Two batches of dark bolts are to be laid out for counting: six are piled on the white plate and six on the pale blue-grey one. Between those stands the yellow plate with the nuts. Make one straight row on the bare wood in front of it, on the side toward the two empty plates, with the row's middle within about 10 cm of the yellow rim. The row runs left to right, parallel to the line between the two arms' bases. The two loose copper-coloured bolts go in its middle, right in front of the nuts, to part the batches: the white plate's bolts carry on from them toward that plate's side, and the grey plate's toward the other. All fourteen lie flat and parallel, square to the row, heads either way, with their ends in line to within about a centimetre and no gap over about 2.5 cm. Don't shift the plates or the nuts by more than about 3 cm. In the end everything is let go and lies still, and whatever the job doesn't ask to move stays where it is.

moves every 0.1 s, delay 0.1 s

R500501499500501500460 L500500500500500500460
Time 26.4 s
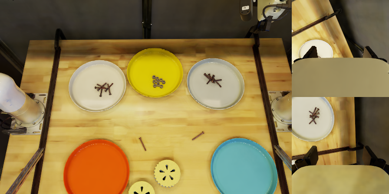C567 R596662392497598520488519403089 L407637408513596525540471587089

R499502498500502500460 L501501499500499500460
R497508492499507500460 L503503497500497500460
R496512486499512500468 L505506494500496500468
R494522476498520499479 L509511489499493501480
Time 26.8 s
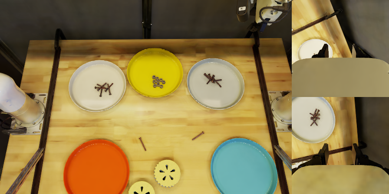C567 R595664389499598520477519405039 L408638407512596526536472589039

R491530468497528500489 L513515486499490501490
R489539459497533500500 L519521480498487500500
R487544454497538500500 L523526475498483500500
R487547451496540500500 L528532469497480501500
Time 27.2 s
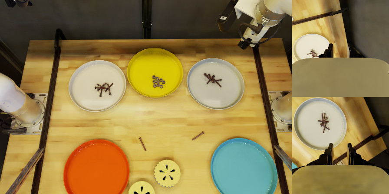C567 R590679373506599514431514429029 L415646399506597525515474595029

R487548450496541500500 L531536466497478501500
R487549449496541501500 L533540463497476501500
R488549450497541501500 L535542460496474501500
R489549450498541501500 L536544459495474500500
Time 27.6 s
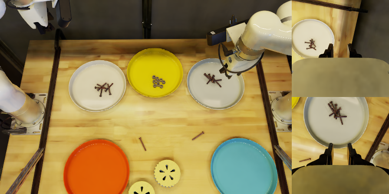C567 R582698352507600504401508487029 L429662383497598521476479595029

R489549450498541502500 L537544460496474500500
R490549451499541502500 L536544460496473500500
R490549451500541501500 L536545460496473500500
R491546455500538501500 L536545460496473500500
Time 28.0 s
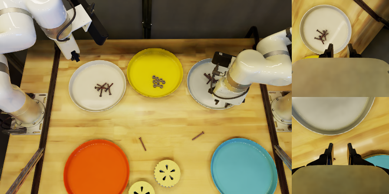C567 R575717331502600499414502551029 L445679365493599513437485576029

R493543459500534500500 L535545460497473500500
R495534468501526500500 L535545460497472499500
R497527476501519499500 L535545460497473499500
R498516485501512500500 L535545460498472499500
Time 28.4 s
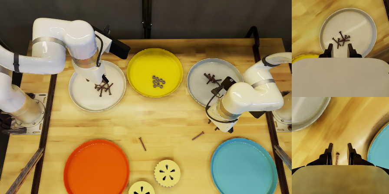C567 R571730317500600499443501582029 L461697348492600505410491543029

R499510492501506500500 L535545460498472499500
R499504496 L535544461499473499500
L535543462500473498500
L532541464500475498500
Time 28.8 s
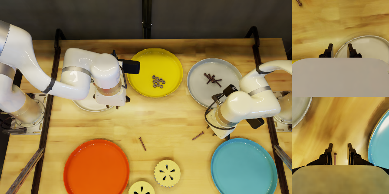C567 R571733315500600500447500585029 L477714331496600501400496501029

L529539467500477499500
L526533472500480499500
L522528476500484499500
L517521481500488499500
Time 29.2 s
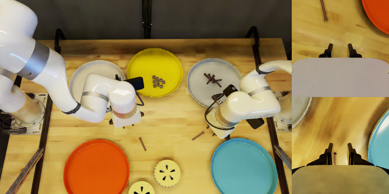C567 R571733315500600500447500585029 L488727318499600500405499470029

L513517485501490499500
L509511491501493499500
L506508495500497500500
L503503498
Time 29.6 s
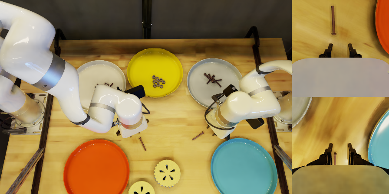C567 R571733315500600500447500585029 L492732314500600500408500460029

L501501499
hold
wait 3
L507500491
L514500483
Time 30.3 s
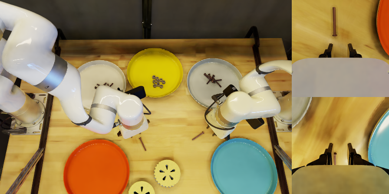C567 R571733315500600500447500585029 L493733312500600500409500459029

L519503477
L522506475
L513513484
L505518495
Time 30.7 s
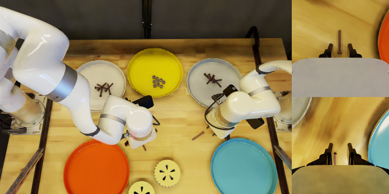C567 R571733315500600500447500585029 L500735303500600500409500459029

L499515501
L499510501
L500505500
L499503501
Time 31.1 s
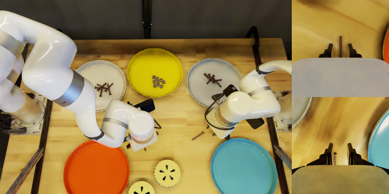C567 R571733315500600500447500585029 L500739303500600500409500459029

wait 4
L500502500
L500503500
L500503500
L500503500
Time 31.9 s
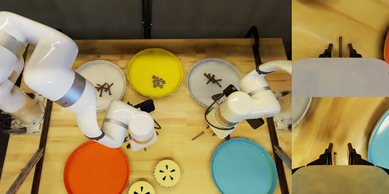C567 R571733315500600500447500585029 L500740303500600500409500459029

L500503500
L500500500
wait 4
L500499500
R490500497 L500499500500500500477
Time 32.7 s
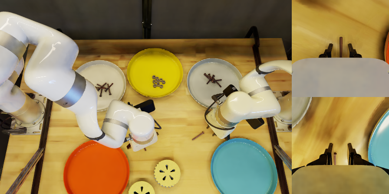C567 R571733315500600500447500585029 L500740303500600500409500459029

R480500494 L500499500500500500477
R470502491 L500500500500500500485
R464504489
R476512493 L501493500
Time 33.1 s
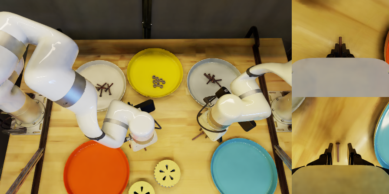C567 R560733311499600500447500585029 L500740303500600500409500459005

R491518497 L501487500
R501517500 L508473512500507499500
R501511500 L513463525500513499506
R500505500 L517471528499512498500
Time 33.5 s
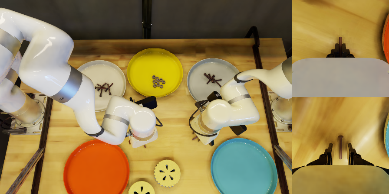C567 R557739311499600500447500585029 L502731309499600501405499469005

R501503500 L515486526499512499500
L507497515500507500500
L504499503
L500500499
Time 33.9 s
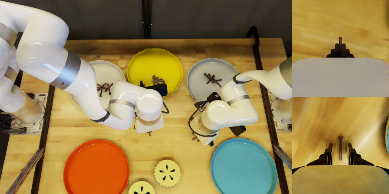C567 R557740310499600500447500585029 L506728315500600500402500480005

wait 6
R500501500
R500502500
R500503500
R500503500
R500503500
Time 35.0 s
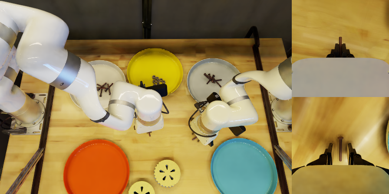C567 R557741310499600500447500585029 L506728315500600500402500480005

R500503501
R500500500
R500500500
hold
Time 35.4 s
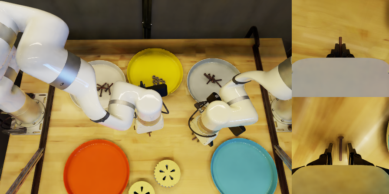C567 R557740310499600500447500585029 L506728315500600500402500480005

hold
hold
hold
R500500500 L505500510500503500500
R500499500 L510500519500507500500
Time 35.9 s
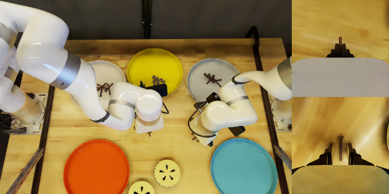C567 R557741310499600500447500585029 L507728316500600500402500483005

R500499500500500500477 L517505533500510500500
R500499500500500501477 L522510541500513500500
R500499500500500501485 L517520533500509500500
L510527520500505500500
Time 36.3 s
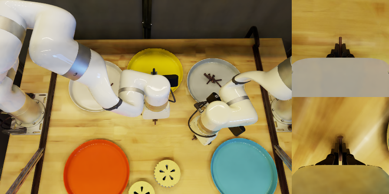C567 R557740310499600500447499585005 L515731330501600500400501499005

R500493500 L502525509
R500486500 L500518503
R494472503500495500500 L500510500
R489462506499490500506 L500507500
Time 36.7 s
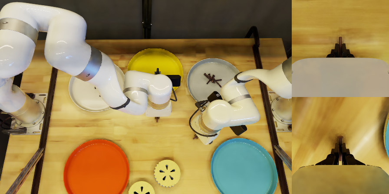C567 R558736311501600501444500583005 L515739333501600500400501501005

R486470504499492502500 L500503500500500500514
R489486503500495502500 L500501500500500501505
R497497502
R498499501 L501499500
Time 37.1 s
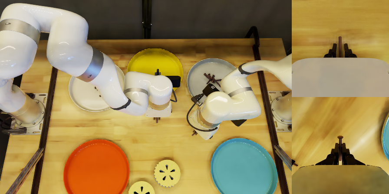C567 R554728313499600500437500577005 L516739333500600500400500501011

L499491500
L499483500
L493472508500499499500
L485467515500497499500
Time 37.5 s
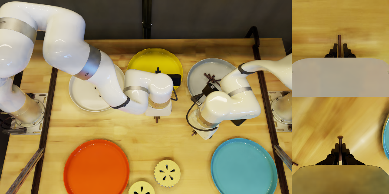C567 R554728313499600500437500577005 L514734333500600500400500500011

L471464530500495499500
L459464540500494500500
L451470547500492500511
L450475547500492499511
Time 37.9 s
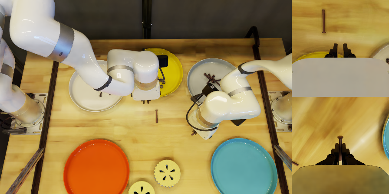C567 R554728313499600500437500577005 L499720350500600500400500492013

L447486547500492500508
L448493547500491500500
L454499540500492500500
L461499535500494500500
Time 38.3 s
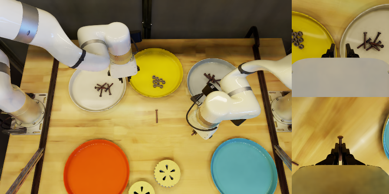C567 R554728313499600500437500577005 L479716369500600500402500480021

L475500522500496500500
L488500510
L496500503
hold
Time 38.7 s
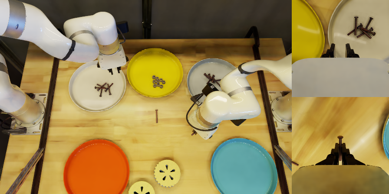C567 R554728313499600500437500577005 L473716375500600500403501477021

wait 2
R492500504500494499500 L496504490
R484500509500487499500 L493508480
R462500521500474500500 L487523465
R446500530500461500500 L484535455
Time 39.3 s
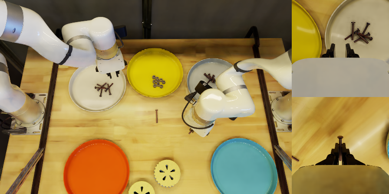C567 R547728318500600500419500559005 L471720368502600501403502476021

R439503533499459500500 L482539463
R439507533500459500500 L487536478
R456518524500472500500 L493526490
R472527514500485500500 L495518496
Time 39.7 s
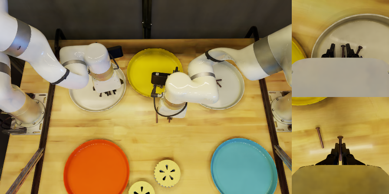C567 R524730331500600500400500507005 L466733357501600500403501477021

R490527506500493499500 L499511500
R497521501 L499509500
R500513499 L499507500
R501508500 L499507500
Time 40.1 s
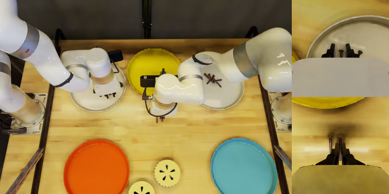C567 R521739332501600500400501500005 L466737357501600500403501477021

R500503500500500500514 L499506500
R500501499500500500505 L498505500
R500500499 L499503500500500501486
R500499500 L499501500500500501486
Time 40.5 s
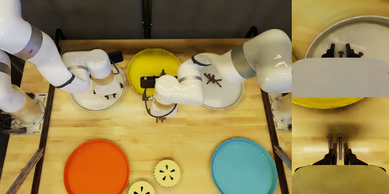C567 R521740332501600500400501500011 L466739357500600500403500477017

R500494500 L500500500500500500491
R500488500
R502481501500502501500 L500494500
R504477503500503501500 L500488500
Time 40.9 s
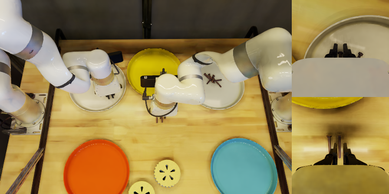C567 R522736332501600500400501502010 L465738357500600500403500477011

R516476512500509500500 L509474495500502500500
R526476520500515500500 L517464489500503500500
R540480530500522501514 L526472487500504498500
R549483536500526501514 L528488485500505498500
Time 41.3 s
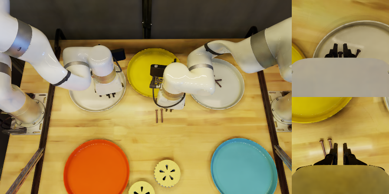C567 R532727340500600500403500523013 L471727353500600500402500481011

R557490540500528500510 L515498491
R557495540500530500500 L504500498
R559498540500530500500
R558499540500530500500
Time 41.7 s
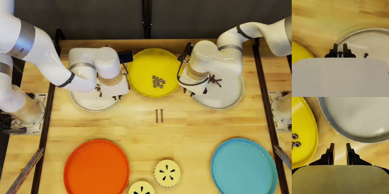C567 R555725357500600500422500563023 L475726351500600500401500483011

R557499540500530500500
R556499540500529500500
R549499535500526501500
R542499529500523501500
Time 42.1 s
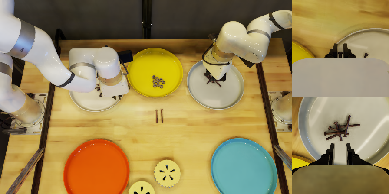C567 R578724374500600499455501589023 L475726351500600500401500483011

R529500519500515500500
R517500511500508500500
R507500505500504500500
R503500502
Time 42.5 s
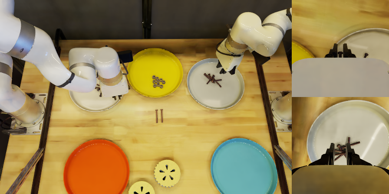C567 R587724379500600499470500595023 L475726351500600500401500483011

R501500500
hold
hold
hold
R499500496499500504490 L507500495
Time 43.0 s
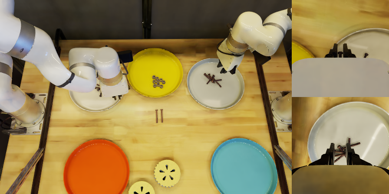C567 R587724379500600500470500595023 L475726351500600500401500483011

R499500493497500509490 L513500491500501500500
R500502487495501515493 L533500478500505500500
R500503484494501519500 L549500467500507500500
R503515487495501513500 L558500462500508500500
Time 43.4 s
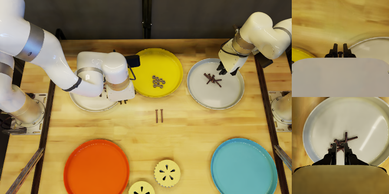C567 R585725374478597493470500595014 L486727342500600500401500489011

R503524491497501508500 L559500461500508500500
R504525493498500503500 L554509466500507499500
R504520497 L547518470500506499500
R501513499 L525526483500504500500
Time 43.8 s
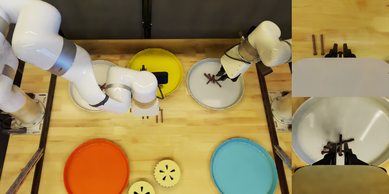C567 R586733373471595491470500596014 L507730327500600500400500499011

R501510499 L510527493
R500508500 L501521499
R500507500 L501513500
R500506500 L501506500
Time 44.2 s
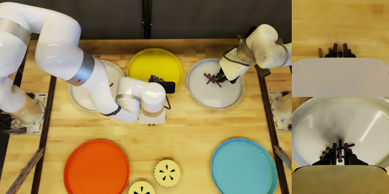C567 R586736372471595491470500596014 L510738325500600500400500501011

R500505500 L501504499
R500502500500500499491 L501501499500500500504
R500500500500500499491
R500500500500500500495
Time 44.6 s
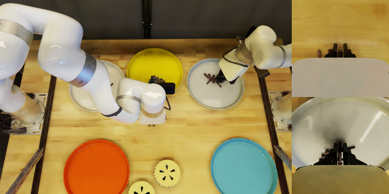C567 R586737372472596491470501595005 L510739325500600500400500501013

hold
R500497500 L500495500
R500494500 L500490500
R499482500501499500506 L500484501
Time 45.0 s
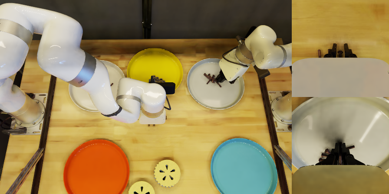C567 R586736372472596490470501596005 L509737325500600500400500501014

R498472500 L499482503500501500500
R479469491504486496500 L491481515500505499500
R464471480506473490500 L482481525500508499500
R451481475509466488500 L470484539500512500500
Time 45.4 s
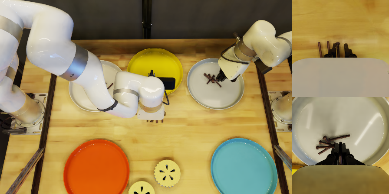C567 R580726367484598490451501587005 L506730331500600500400500508014

R447493472511463488500 L463487548500516500500
R461501477508473491500 L458492554500516500500
R474501485506484495500 L457495554500516500500
R489501493503492498500 L456499554500516500500
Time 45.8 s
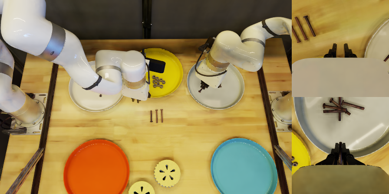C567 R564724358500600499421500561005 L490727353500600500406500534014

R495500498 L457500554500516500500
L458500552500516500500
L461499550500515499500
L470499538500511500500
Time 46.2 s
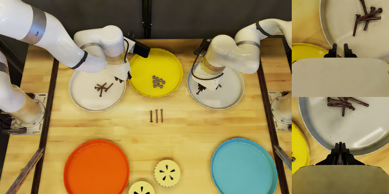C567 R563724358500600500420500559005 L473727376500600500418500558014

L478500527500507500500
L488500514500504500500
L495500505
hold
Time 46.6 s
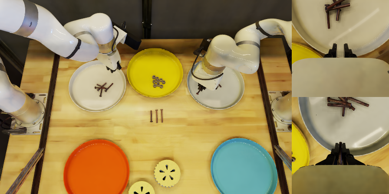C567 R563724358500600500420500559005 L468727383500600500422500563014

hold
hold
hold
R494500496500497500500 L500500501500501500513
R487500491500493500500 L500500501500501500513
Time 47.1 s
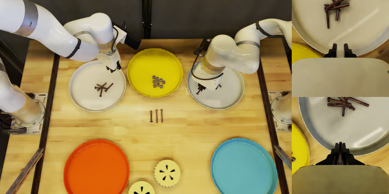C567 R562724357500600500419500558005 L467727384500600500423500563017

R467500478500483500500 L500500498500500500510
R450501468500475499500 L500500495
R441503463500472500500 L500500479500503500491
R440506462500472500500 L500500465500505500490
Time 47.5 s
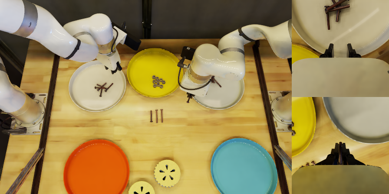C567 R544724346500600500404500528005 L467727380500600500424500564025

R450519468500477500500 L499509470500504500492
R458531474500481500500 L499518480500503499500
R480534486500489499500 L498522489
R493529495500497499500 L498520496
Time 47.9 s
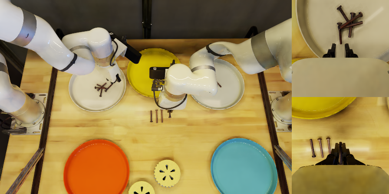C567 R527734335500600500400500501005 L467732371501600500427501568017

R500520499 L499515499
R501512500 L498510499
R500506500 L499508499
R500503500 L500507500
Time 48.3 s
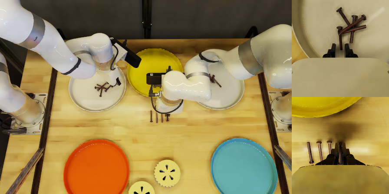C567 R527739335500600499400500501005 L467736371501600500427501568017

R500502500500500500514 L500507499
R500500500500500500505 L500506499
L500503500500500501489
L500501500500500501489
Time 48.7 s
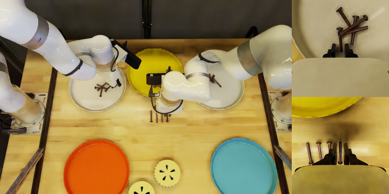C567 R527740335501600499400501501011 L467739371500600500427500568013

R500494500 L501500500500500500493
R500488500
R501481501500499501500 L500493500
R504478503500498501500 L500486500
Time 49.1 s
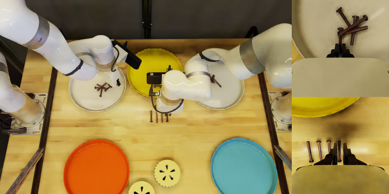C567 R527736336501600500400501500010 L467738370499600500427500568005

R518477511500495501500 L505470498500498499506
R530477518500492500500 L508458495500496499500
R546481526500489500511 L515468494501494498500
R554484531500486501511 L515485493501493498500
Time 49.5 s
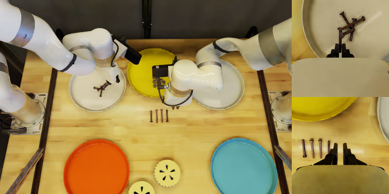C567 R539727343500600500401500487013 L469725369500600500422500563005

R561491534500485500508 L506497495500497500500
R561494534500485500500 L502499499
R563498534500485500500
R562499534500485500500
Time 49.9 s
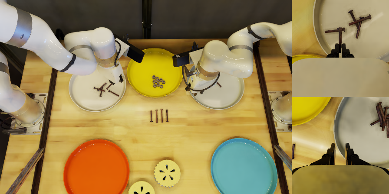C567 R564725357501600500407500463020 L471725367500600500421500561005

R561499533500486500500
R558499533500486501500
R547499526500489501500
R537500520500492500500
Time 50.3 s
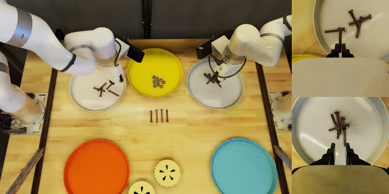C567 R587725370501600499417500444020 L471725367500600500421500561005

R521499512501496500500
R510500505501499500500
R503500501
hold
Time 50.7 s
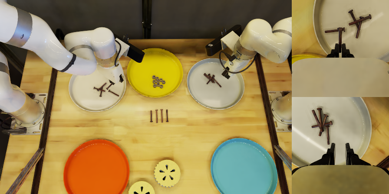C567 R593725373501600500420501440020 L471725367500600500421500561005

hold
hold
R494502493 L506500495500497500500
R488503487500501500500 L512500490500493500500
R487515484499502500500 L529500476500485500500
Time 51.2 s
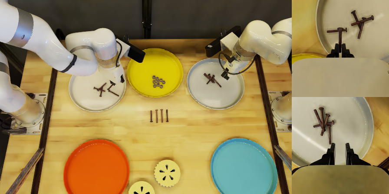C567 R591725370500600500419501441020 L473725365500600500418500557005

R487525484 L544500463500477500500
R496527489 L552501457500475500500
R502522496 L553502457500475500500
R503515499 L549512460500477500500
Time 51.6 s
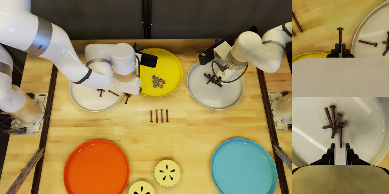C567 R586734367499600500418500442020 L492725348500600500402500520005

R503511499 L544522465500479500500
R501508500 L525530479500488500500
R501508499 L511531492500497500500
R501507499 L501523498
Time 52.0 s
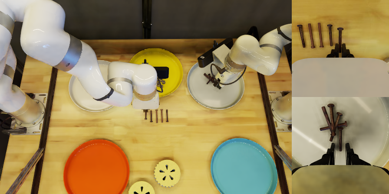C567 R587738366500600500418500442020 L504735338501600500400501501005

R501506499 L500515499
R501503500500500500485 L500508500
R501501500500500500485 L500505500
R501500500500500500490 L500502500500500500514
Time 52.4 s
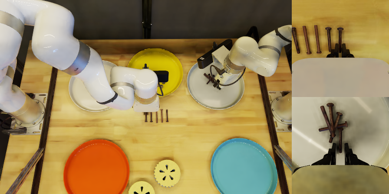C567 R587739366500600500418500442005 L504739338500600500400500501005

R500500500 L500501500500500500505
R500497500 L500499500
R500494500
R498482499500501500506 L500494500
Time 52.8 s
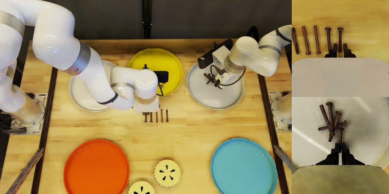C567 R587738366500600500418500442005 L504739338500600500400500501010

R497471499 L500489500
R476467489501507502500 L497482501500497499500
R461471477501514502500 L494479503500494499500
R454484470501515501500 L477477512501484500500
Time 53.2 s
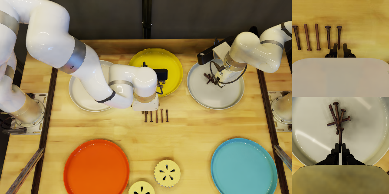C567 R580727361501600499412500453005 L502733338500600500400500497010

R451495467501517500500 L462478519501474500500
R466501476500511500500 L447481525500466500511
R481502487500505500500 L439485528500461500511
R493501494 L435491529500459500508
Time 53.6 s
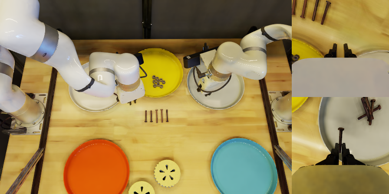C567 R566726351500600500405500470005 L483726349499600500414500449019

R497500498 L435495528500459499500
L436498528500460499500
L437499527500461500500
L449500522500468500500
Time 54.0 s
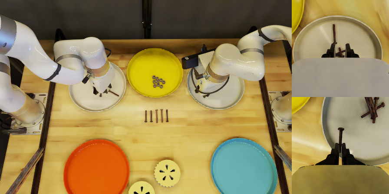C567 R565726351500600500405500470005 L457725362499600500459500409020

L461500517500475499500
L479500509500486500500
L491500503500495500500
L498499501
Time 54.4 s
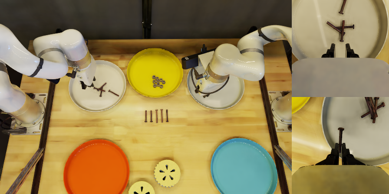C567 R565726351500600500405500470005 L447725366499600500481500402020

hold
hold
hold
R493500495500502500500 L510500497500505500500
R486500490500504500500 L520500494500509500500
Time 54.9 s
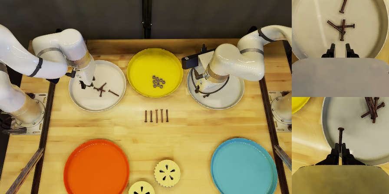C567 R564726350500600500404500472005 L448725366500600500479500402020

R467501476500508500500 L537503490500516500500
R452501465500513500500 L550505486500522500500
R444503460500513500500 L545516487500519500500
R443505460500513500500 L535525491500514500500
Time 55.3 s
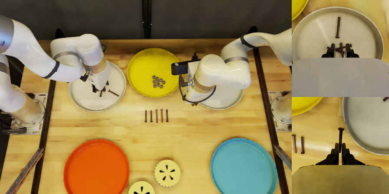C567 R547726338500600500401500489005 L466727361501600500454501411020

R454518468500510500500 L515526495500507502500
R465529476500507500500 L504521498
R486531489500504499500 L499514499
R496525497 L499509499
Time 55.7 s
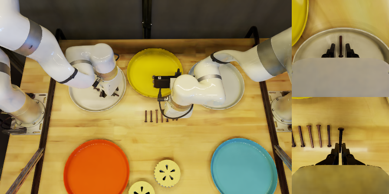C567 R532735328500600500400500501005 L469735360500600500449500414020

R501516500 L499507500
R502510500 L499508500
R500504501 L499507500
R500503501 L499506500
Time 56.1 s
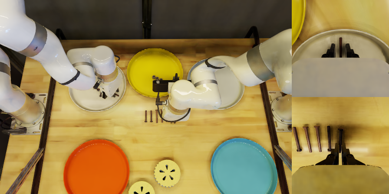C567 R532739328500600500400500501005 L469738360500600500449500414020

R500501500500500500514 L500503500500500500485
R500500500500500500505 L499501500500500500485
L500500500500500500491
hold
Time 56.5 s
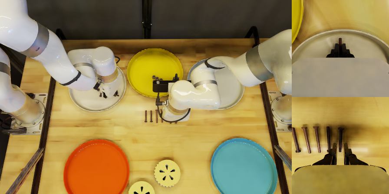C567 R533739328500600500400500501011 L469739360500600500449500414006

R500494500 L500496500
R500490500 L500491500
R501483502499501501500 L507477495500507499506
R503480504499502500500 L512466491500514499500
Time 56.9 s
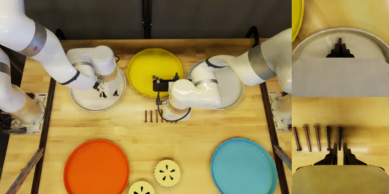C567 R533736328501600500400501501011 L469735359498600500445499417006

R514479514500510500500 L526472482500526498500
R523480523500517501500 L535484474500537499500
R538483535500525501540 L525495479500528500500
R547485542500531500540 L515498489500515499500
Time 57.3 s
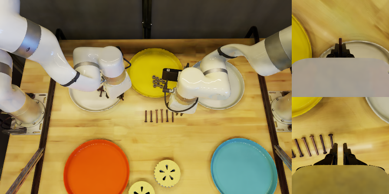C567 R542728337500600499403500526020 L479727350500600500416500446006

R553491545500533500540 L506500495500506500500
R553495545500533500526 L503500498
R555499546500533500515
R553499546500534500506
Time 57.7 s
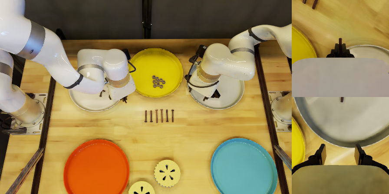C567 R564726356500600499428500569064 L481727349500600500413500451006

R551499544500533500500
R548499542500531500500
R536500531500523500500
R526500522500516500500
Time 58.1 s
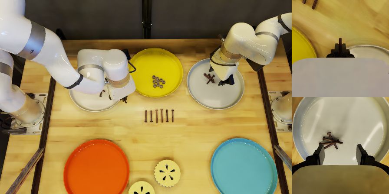C567 R583726373500600499464501593065 L481727349500600500413500451006

R513500511500509500500
R505500504500504500500
hold
hold
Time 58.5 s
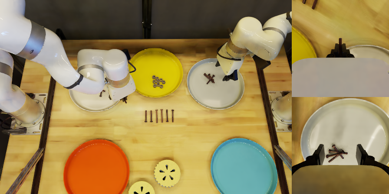C567 R587726376500600499472501596065 L481727349500600500413500451006

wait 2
R494502499497500499500 L508500493500507500500
R488503498494500498500 L516500486500514500500
R485513499493500498500 L529502475500524500500
R485523500493500498500 L539505467500531500500
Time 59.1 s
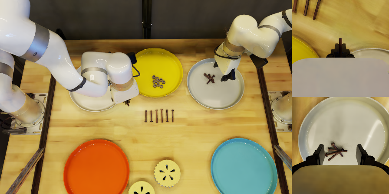C567 R583728375501600493472507596065 L487727343500600500404500471006

R493524499495501498500 L535516470500526500500
R498519500 L527526478500520500500
R501513499 L512527489500511501500
R502509499 L503522497
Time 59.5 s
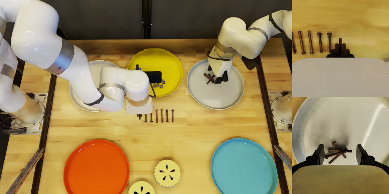C567 R581735375502599488473512596065 L498735333500600500400500501006

R501507499 L499514501
R500507499 L499509501
R500507499 L500504500500499500514
R501505500 L500502500500500500505
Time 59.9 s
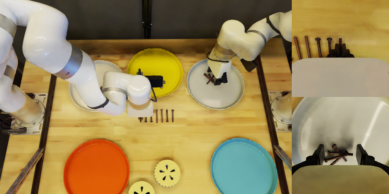C567 R581738375502599488473512596065 L498739333500600500400500501008

R501503500500499499483 L500500500
R500501500500499500483 L500499500
R499500500500500500487 L500495500
R500500500500500500495 L500491500
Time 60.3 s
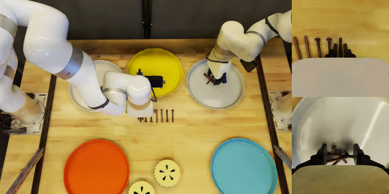C567 R581739375503599488473512595054 L498739333500600500400500501011

R500497500500500500495 L498485501500498500500
R500493500500500500495 L496482502500497500500
R497481498501501500505 L483481509500488499500
R494470495 L468482515500479499500
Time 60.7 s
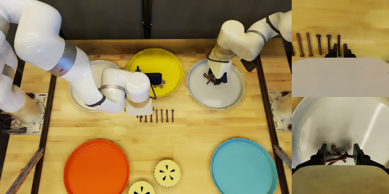C567 R582736374504599488474513596054 L495732334500600500400500492011

R477469482504504503500 L450485521500471500510
R465474469507507504500 L440487525500465500510
R465486464508506503500 L434492527500462500508
R466494465507506502500 L435496527500462500500
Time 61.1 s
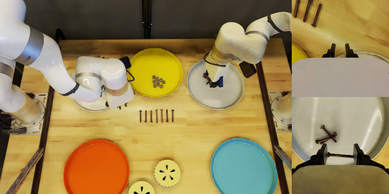C567 R570726364500600497483503599054 L473727345500600500417500444020

R481500478503503500500 L435499527500462500500
R492501492501500500500 L435499527500462499500
R498501499 L445499522500468499500
L454499518500473500500
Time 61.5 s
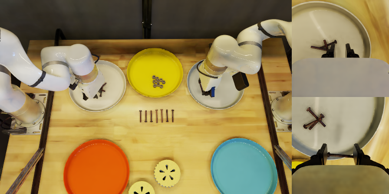C567 R565726358500600500486500599054 L448727356500600500458500409021

L473499511500484500500
L489500504501494499500
L497500501
hold
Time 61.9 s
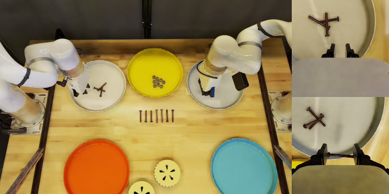C567 R565726358500600500486500599054 L440727359500600500472500404021

hold
hold
R494500492500501500500 L505500507501500505500
R487500485500503500500 L510501514502500509500
R471500469500505500500 L514510516502500511500
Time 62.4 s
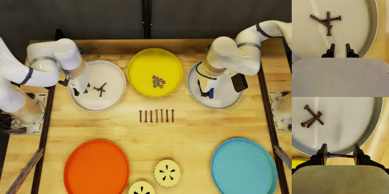C567 R562726355500600500489500599054 L442727362494600502472501404021

R459500455500506500500 L514518515502500511500
R455510451500506500500 L507520508501500507500
R456520453500506500500 L502518502
R474530469500503499500 L499512499
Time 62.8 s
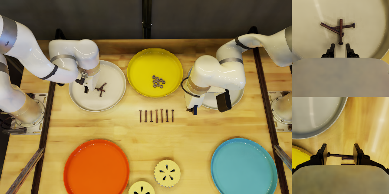C567 R544729336499600500500500600054 L446734366485599505472500404021

R487533485 L498508499
R498526495 L499505500
R501517498 L499505500
R500509500 L499503500500500500487
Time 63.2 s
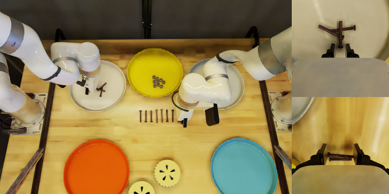C567 R541739333499600500500500600054 L446736366484599505472500404021

R501506500 L499501500500500501487
R500503500500501500514 L500500500500500500491
R500501500500501500506
L500498499
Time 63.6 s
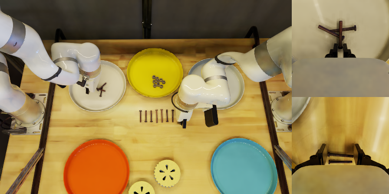C567 R541740333500600500501500600062 L446736366484599505472500404010

L500495499
R501494500 L506485496499507499500
R500489500 L514476494499513497500
R499482501500498500500 L533477487497527492500
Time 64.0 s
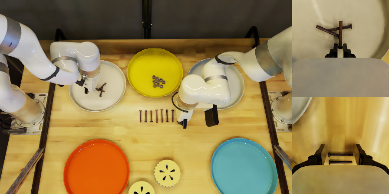C567 R541738333500600500501500600060 L448731364486599505463499407010

R499479502500497500500 L545484479495541490500
R499476509500489501500 L538492481495535492500
R501477516500480501500 L529498485495527495500
R503481525500470501461 L515501492497514498500
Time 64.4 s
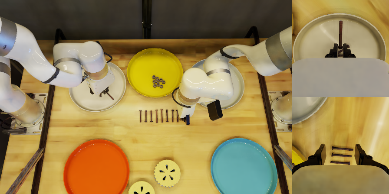C567 R542730336500600500482500598060 L463727356499600501421500438010

R504484532500462501461 L505501498
R506491537500457500471
R506495540500453500490
R507499541500452500500
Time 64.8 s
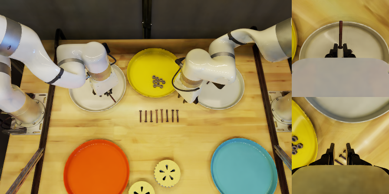C567 R544726351500600500424500565022 L465727356499600500420499440010

R507499540500452500500
R507500540500452500500
R507500541500452500500
R507500540500453500500
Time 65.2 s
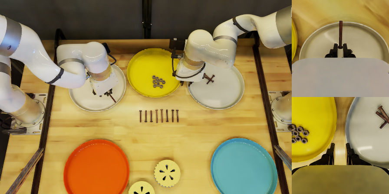C567 R547725368500600500400500493022 L465727356499600500420500440010

R506500540500453500500
R505501535500460500500
R505501530500466499500
R504501520500476499500
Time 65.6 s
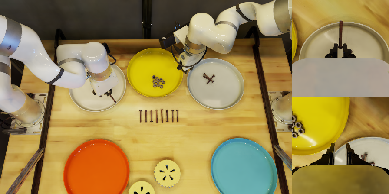C567 R550726383501600500425500434022 L465727356499600500420500440010

R501500513500486500500
R501500506500493500500
R500500503
hold
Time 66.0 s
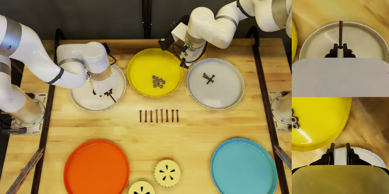C567 R550725386500600500434501425022 L465727356499600500420500440010

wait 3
R511500498500504500500 L509500495500506500500
R522500497500509500500 L518500491500512500500
R538503495500515500500 L537500481500524500500
R548505494500519500500 L552500474500534500500
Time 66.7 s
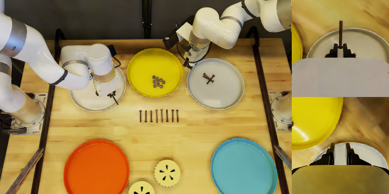C567 R558726385500600500424500435022 L473727351500600500409500458010

R539516494499514500500 L555509473500534500500
R524524496500508500500 L551519475500531500500
R513523497500504499500 L530526484500518500500
R506518497 L512527494500506500500
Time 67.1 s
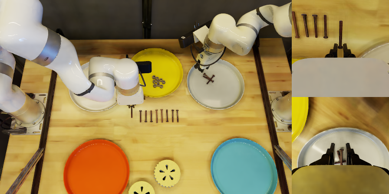C567 R570733384500600500415500447022 L492732341501600500400501499010

R501512499 L500521499
R501509499 L499514499
R501507499 L500507499
R501507499 L499504499
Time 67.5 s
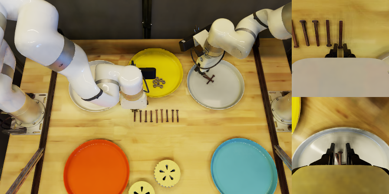C567 R570737384500600500415500447022 L492739341500600500400500501010

R501506499 L500501500500500500504
R501505499
R500503500500500500486
R500501500500500500486
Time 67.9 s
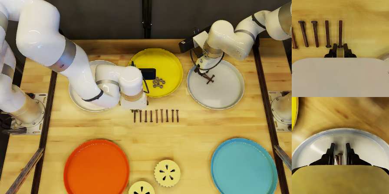C567 R570739384500600500415500447017 L492739341500600500400500501013

R500500500500500500491 L500495500
L500490500
R500496500 L499484504500502500500
R500492500 L496482507500504500500
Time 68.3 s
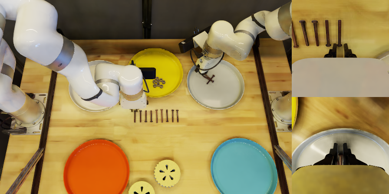C567 R570739383501600500415501447011 L492736341499600500400499502013

R497478497500502500500 L485481525500514499500
R495467493500503500500 L474482542500523499500
R482468479501510502500 L466486553500526500508
R474477465501518502500 L463490556500529500508
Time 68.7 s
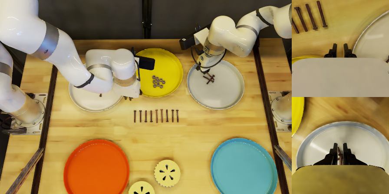C567 R567729379501600500411501455011 L483729357500600500406500534015

R477489463500515501500 L462495557500530500506
R480496469500512501500 L463498556500529500500
R490500483500507500500 L472499542500521500500
R497500495 L481499529500514500500
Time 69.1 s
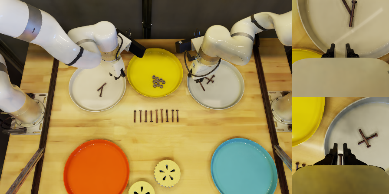C567 R560726367500600500404500473011 L469728380500600500428500570021

L491500514500507500500
L497500504
hold
hold
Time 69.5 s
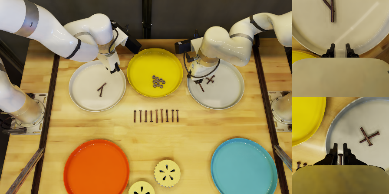C567 R559726367500600500404500473011 L467728384500600500433500574021

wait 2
R494500491500503500500 L494501491500499500500
R489500482500506500500 L489501482500498500500
R479501465500510500500 L484509473500497500500
R472501452500514500500 L483517469500496500500
R471512451500513500500 L486520480
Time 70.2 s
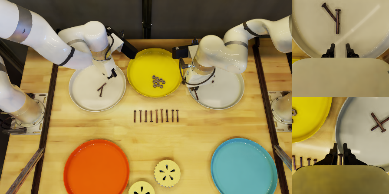C567 R551726353500600500401500489011 L462731374501600500429500570021

R473523456500512500500 L494517493
R487529474500507499500 L498513499
R496528491 L498510499
R501520499 L499508499
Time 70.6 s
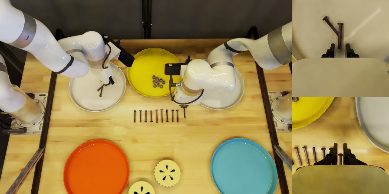C567 R543735342499600500400499501011 L460736372500600500429500570021

R502513500 L499507499
R500507500 L499506499
R501504500 L500504499
R500501500500500500504 L500502499500500500485
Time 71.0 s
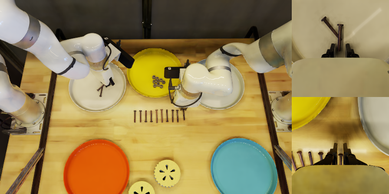C567 R544739342500600500400500501011 L460738372500600500429500570021

L500501500500500500485
L500500500500500500490
hold
R500496500 L500496500
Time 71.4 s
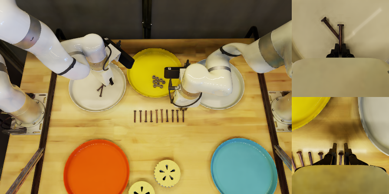C567 R544739342500600500400500501014 L460739372500600500429500570006

R500492500 L500492500
R500486502500499500500 L506480494500494500506
R501483505500498500500 L512470487501489500500
R507481523500489501500 L525473477501481498500
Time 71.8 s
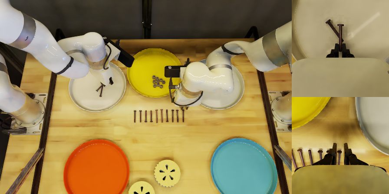C567 R545735343501600500400501499014 L461732369499600500423499563006

R515482539500480501500 L531483469501473498500
R523485553500476500507 L522494476500482500500
R525488560500472500507 L513499487500492500500
R527492563500471500505 L505500495500496500500
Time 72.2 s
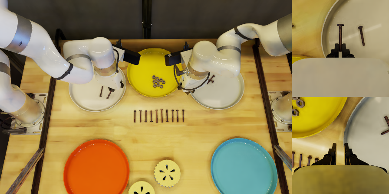C567 R553729363501600500408501460019 L470728359500600500408500539006

R527496564500471500500
R524499556500475500500
R521500549499479500500
R513500529499487500500
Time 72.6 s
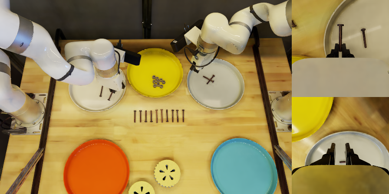C567 R564727387500600500432500427020 L471728359500600500408500538006

R506500513500496500500
R502500504
hold
hold
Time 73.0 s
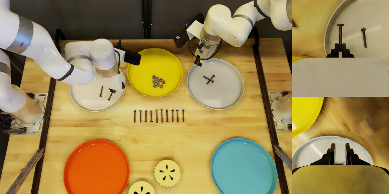C567 R565727390500600500435500424020 L471728359500600500408500538006

hold
R505500491 L507500492500495500500
R510500481 L514500484500491500500
R515507471 L525502470500485500500
R518514466500499500500 L534502459500478500500
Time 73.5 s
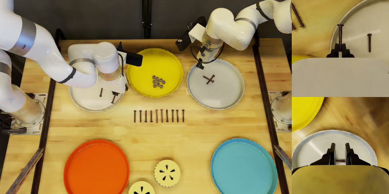C567 R568728383500600500434500425020 L476727352501600500403501523006

R515519476 L531513463500481501500
R508520490 L526523470500485500500
R503515497 L512526484500493501500
R503511498 L502523495
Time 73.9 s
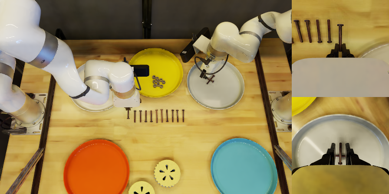C567 R572735377500600500435500424020 L487734339500600500400500501006

R501508499 L499515500
R501508499 L499510500
R501507499 L500505500
R501506499 L499503500
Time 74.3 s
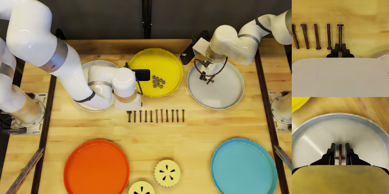C567 R571738377500600500435500424020 L487739339500600500400500501006

R501504500500500500485 L500501500500500500514
R501502500500500500485 L500500500500500500505
R501500499500500500491
L500499500
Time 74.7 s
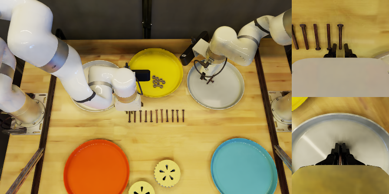C567 R571739377500600500435500424005 L487739339500600500400500501012

R501496500 L499492500
R500493500 L500485500
R496480494500504500500 L494480514500502499500
R493469489500509500506 L486479528500504499500
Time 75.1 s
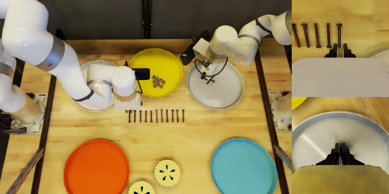C567 R572736376502600499433501426005 L486734342500600500400500503011

R482471476501519502500 L475482545500505500500
R476481463501528502500 L469486556500507500500
R482492466500522500500 L467493558500506500510
R486497476500515500500 L469497555500506500510
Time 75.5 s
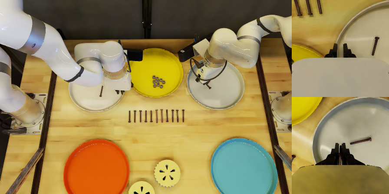C567 R565728364500600500412500452005 L474728364500600500401500513013

R493500489500508500500 L479500535500504500508
R499500497 L489500517
L496501506
hold
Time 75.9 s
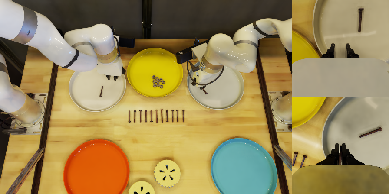C567 R563727361500600500409500458005 L469728374500600500401500516021

hold
hold
R495500491500505500500 L492500493
R490500481500509500500 L484500485500499500500
R481501464500516500500 L473504476500497500500
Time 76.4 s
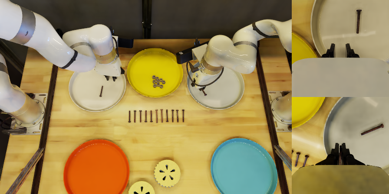C567 R561727357500600500406500466005 L466728371500600500401500516021

R475501452500524500500 L467508470500497500500
R475511453500521500500 L474516478
R478521459500518500500 L486522488
R490527477500510499500 L492520494
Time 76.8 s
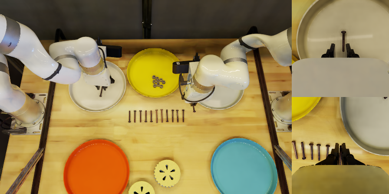C567 R551731339499600499400499500005 L457734363501600501401501513021

R497526493 L495515498
R501518499 L499509500
R502511499 L499507500
R500505500 L499504500
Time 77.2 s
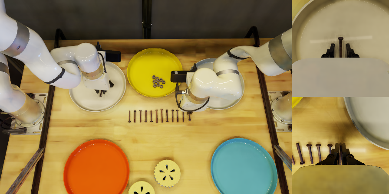C567 R550738337500600499400500501005 L456738363500600500401500513021

R501503500 L499503500
R500502500500500500514 L500501500500499500484
R500501500500500500505 L499500500500499500484
L499500500500500500490
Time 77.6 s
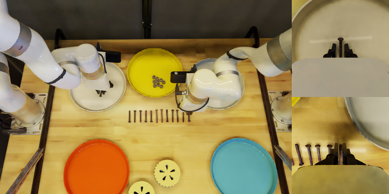C567 R550739337500600499400500501013 L456739362500600500401500512005

hold
R500495500 L500496500
R500491500 L500491500
R501486502500501500500 L509478491500499499506
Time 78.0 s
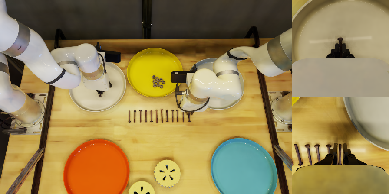C567 R550738337500600500400500501010 L455737362499600500401499513005

R503483504500502500500 L518468482500497499500
R518482516500511501500 L528474476501497499500
R533482528500518501500 L531485473501497499500
R547486537500523500511 L518495482
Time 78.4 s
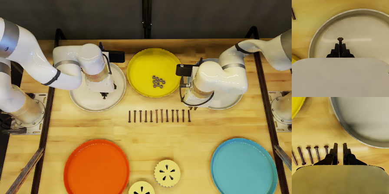C567 R558731343501600499401501515010 L464728352500600500400500507005

R552488541500526501511 L507499494
R556494543500527500508
R554497543500527500500
R545499535500523500500
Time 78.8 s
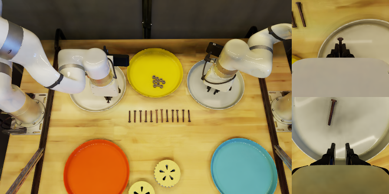C567 R580728361501600499415501553020 L466728351500600500400500507006

R537499528501519501500
R521499516501510501500
R508500505500503500500
hold
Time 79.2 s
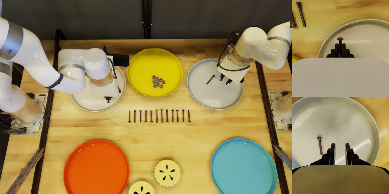C567 R590728368500600500425500566020 L466728351500600500400500507006

hold
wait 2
R490500505 L507500492500499500500
R481500509 L514500484500498500500
R472508513 L526501472500497500500
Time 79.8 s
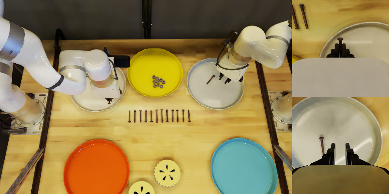C567 R586728370500600500425500566020 L469728347500600500400500505006

R467516515 L534503463500497500500
R480522509 L531514467500498500500
R493523503 L524524475
R501518499 L509526488
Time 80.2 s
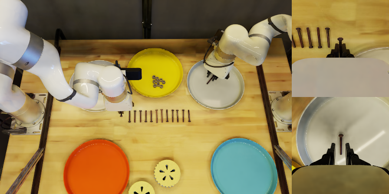C567 R577735375499600500425500566020 L481732334501600500400501501006

R502511499 L501522497
R501507499 L498514501
R501506499 L498509501
R501504499500500500485 L499503500500499500514
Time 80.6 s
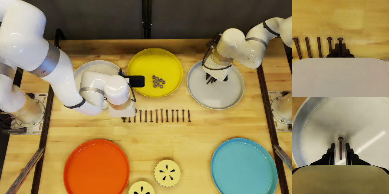C567 R577739374500600500425500566020 L481739333500600500400500501006

R500501499500500500485 L499501500500499500505
R500500500500500500491 L500498500
L500495500
R500497500 L491477507
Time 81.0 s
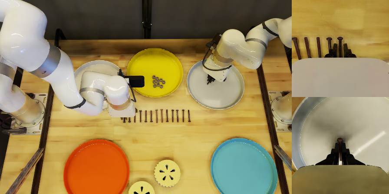C567 R578739374500600500425500567005 L481738333500600500400500501011

R500493500 L482461513
R494480490500494500500 L471456522
R489470481500488500500 L460461529
R479472470501480502500 L464477525500500499510
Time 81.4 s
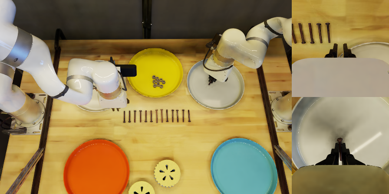C567 R577733370502600499420502560005 L469723342499600500400499501011

R475481461500475502500 L474490518500499499510
R483491470500482501506 L484499509500499500507
R489496484500491501500 L495499503
R496499493500496500500
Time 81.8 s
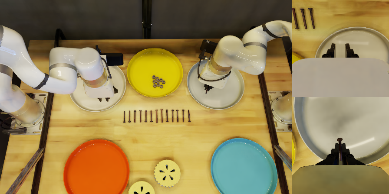C567 R569728358500600499407500537005 L462721347500600500400500501020

R498500498
hold
hold
hold
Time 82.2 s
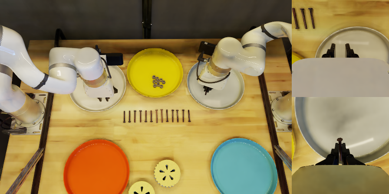C567 R569728358500600499407500536005 L462720347500600501400500500020

hold
R495500490500496500500
R491500481500492500500
R482500465500485500500
R475500451500480500500
R474510451500480500500
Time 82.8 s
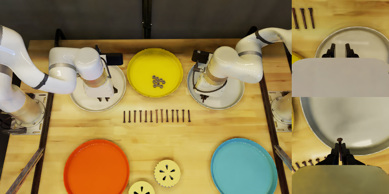C567 R561727344500600499401500516005 L462721347500600501400500500020

R477520457500483500500
R490526476500491499500
R498526493500497499500
R502519499
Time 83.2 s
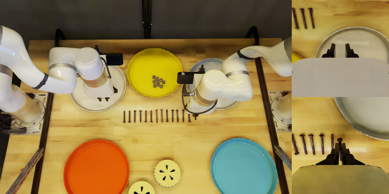C567 R555736333499600499400499501005 L462721347500600501400500500020

R503512500
R501505500
R501503500
R500502500500500500514
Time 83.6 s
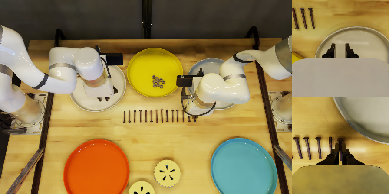C567 R555739333500600499400500501005 L462721347500600501400500500020

R501501500500500500505
R501498500
R501495500
R508477507
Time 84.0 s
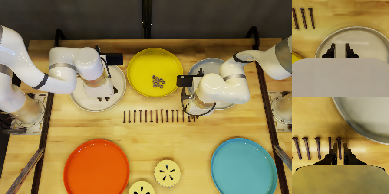C567 R556739333500600499400500501011 L462721347500600500400500500020

R517461513
R528455523
R538458531
R535475527500501501510
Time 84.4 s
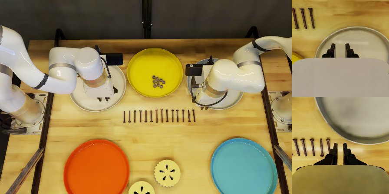C567 R568723341502600499400502500011 L462721347500600500400500500020

R525489520500501502510
R515498510500500501507
R505499503
hold
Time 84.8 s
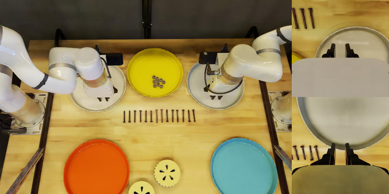C567 R574721346500600500400500500019 L462721347500600500400500500020

hold
hold
hold
hold
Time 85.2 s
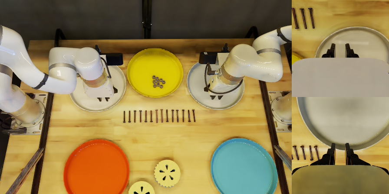C567 R575721346500600500400500500019 L462721347500600500400500500020

hold
hold
hold
hold
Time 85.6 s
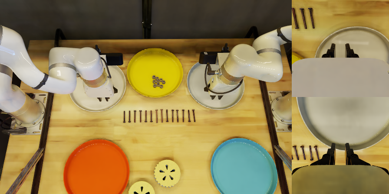C567 R575721346500600500400500500019 L462721347500600500400500500020

hold
hold
hold
hold
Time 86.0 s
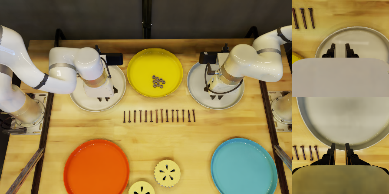C567 R575721346500600500400500500019 L462721347500600500400500500020

done
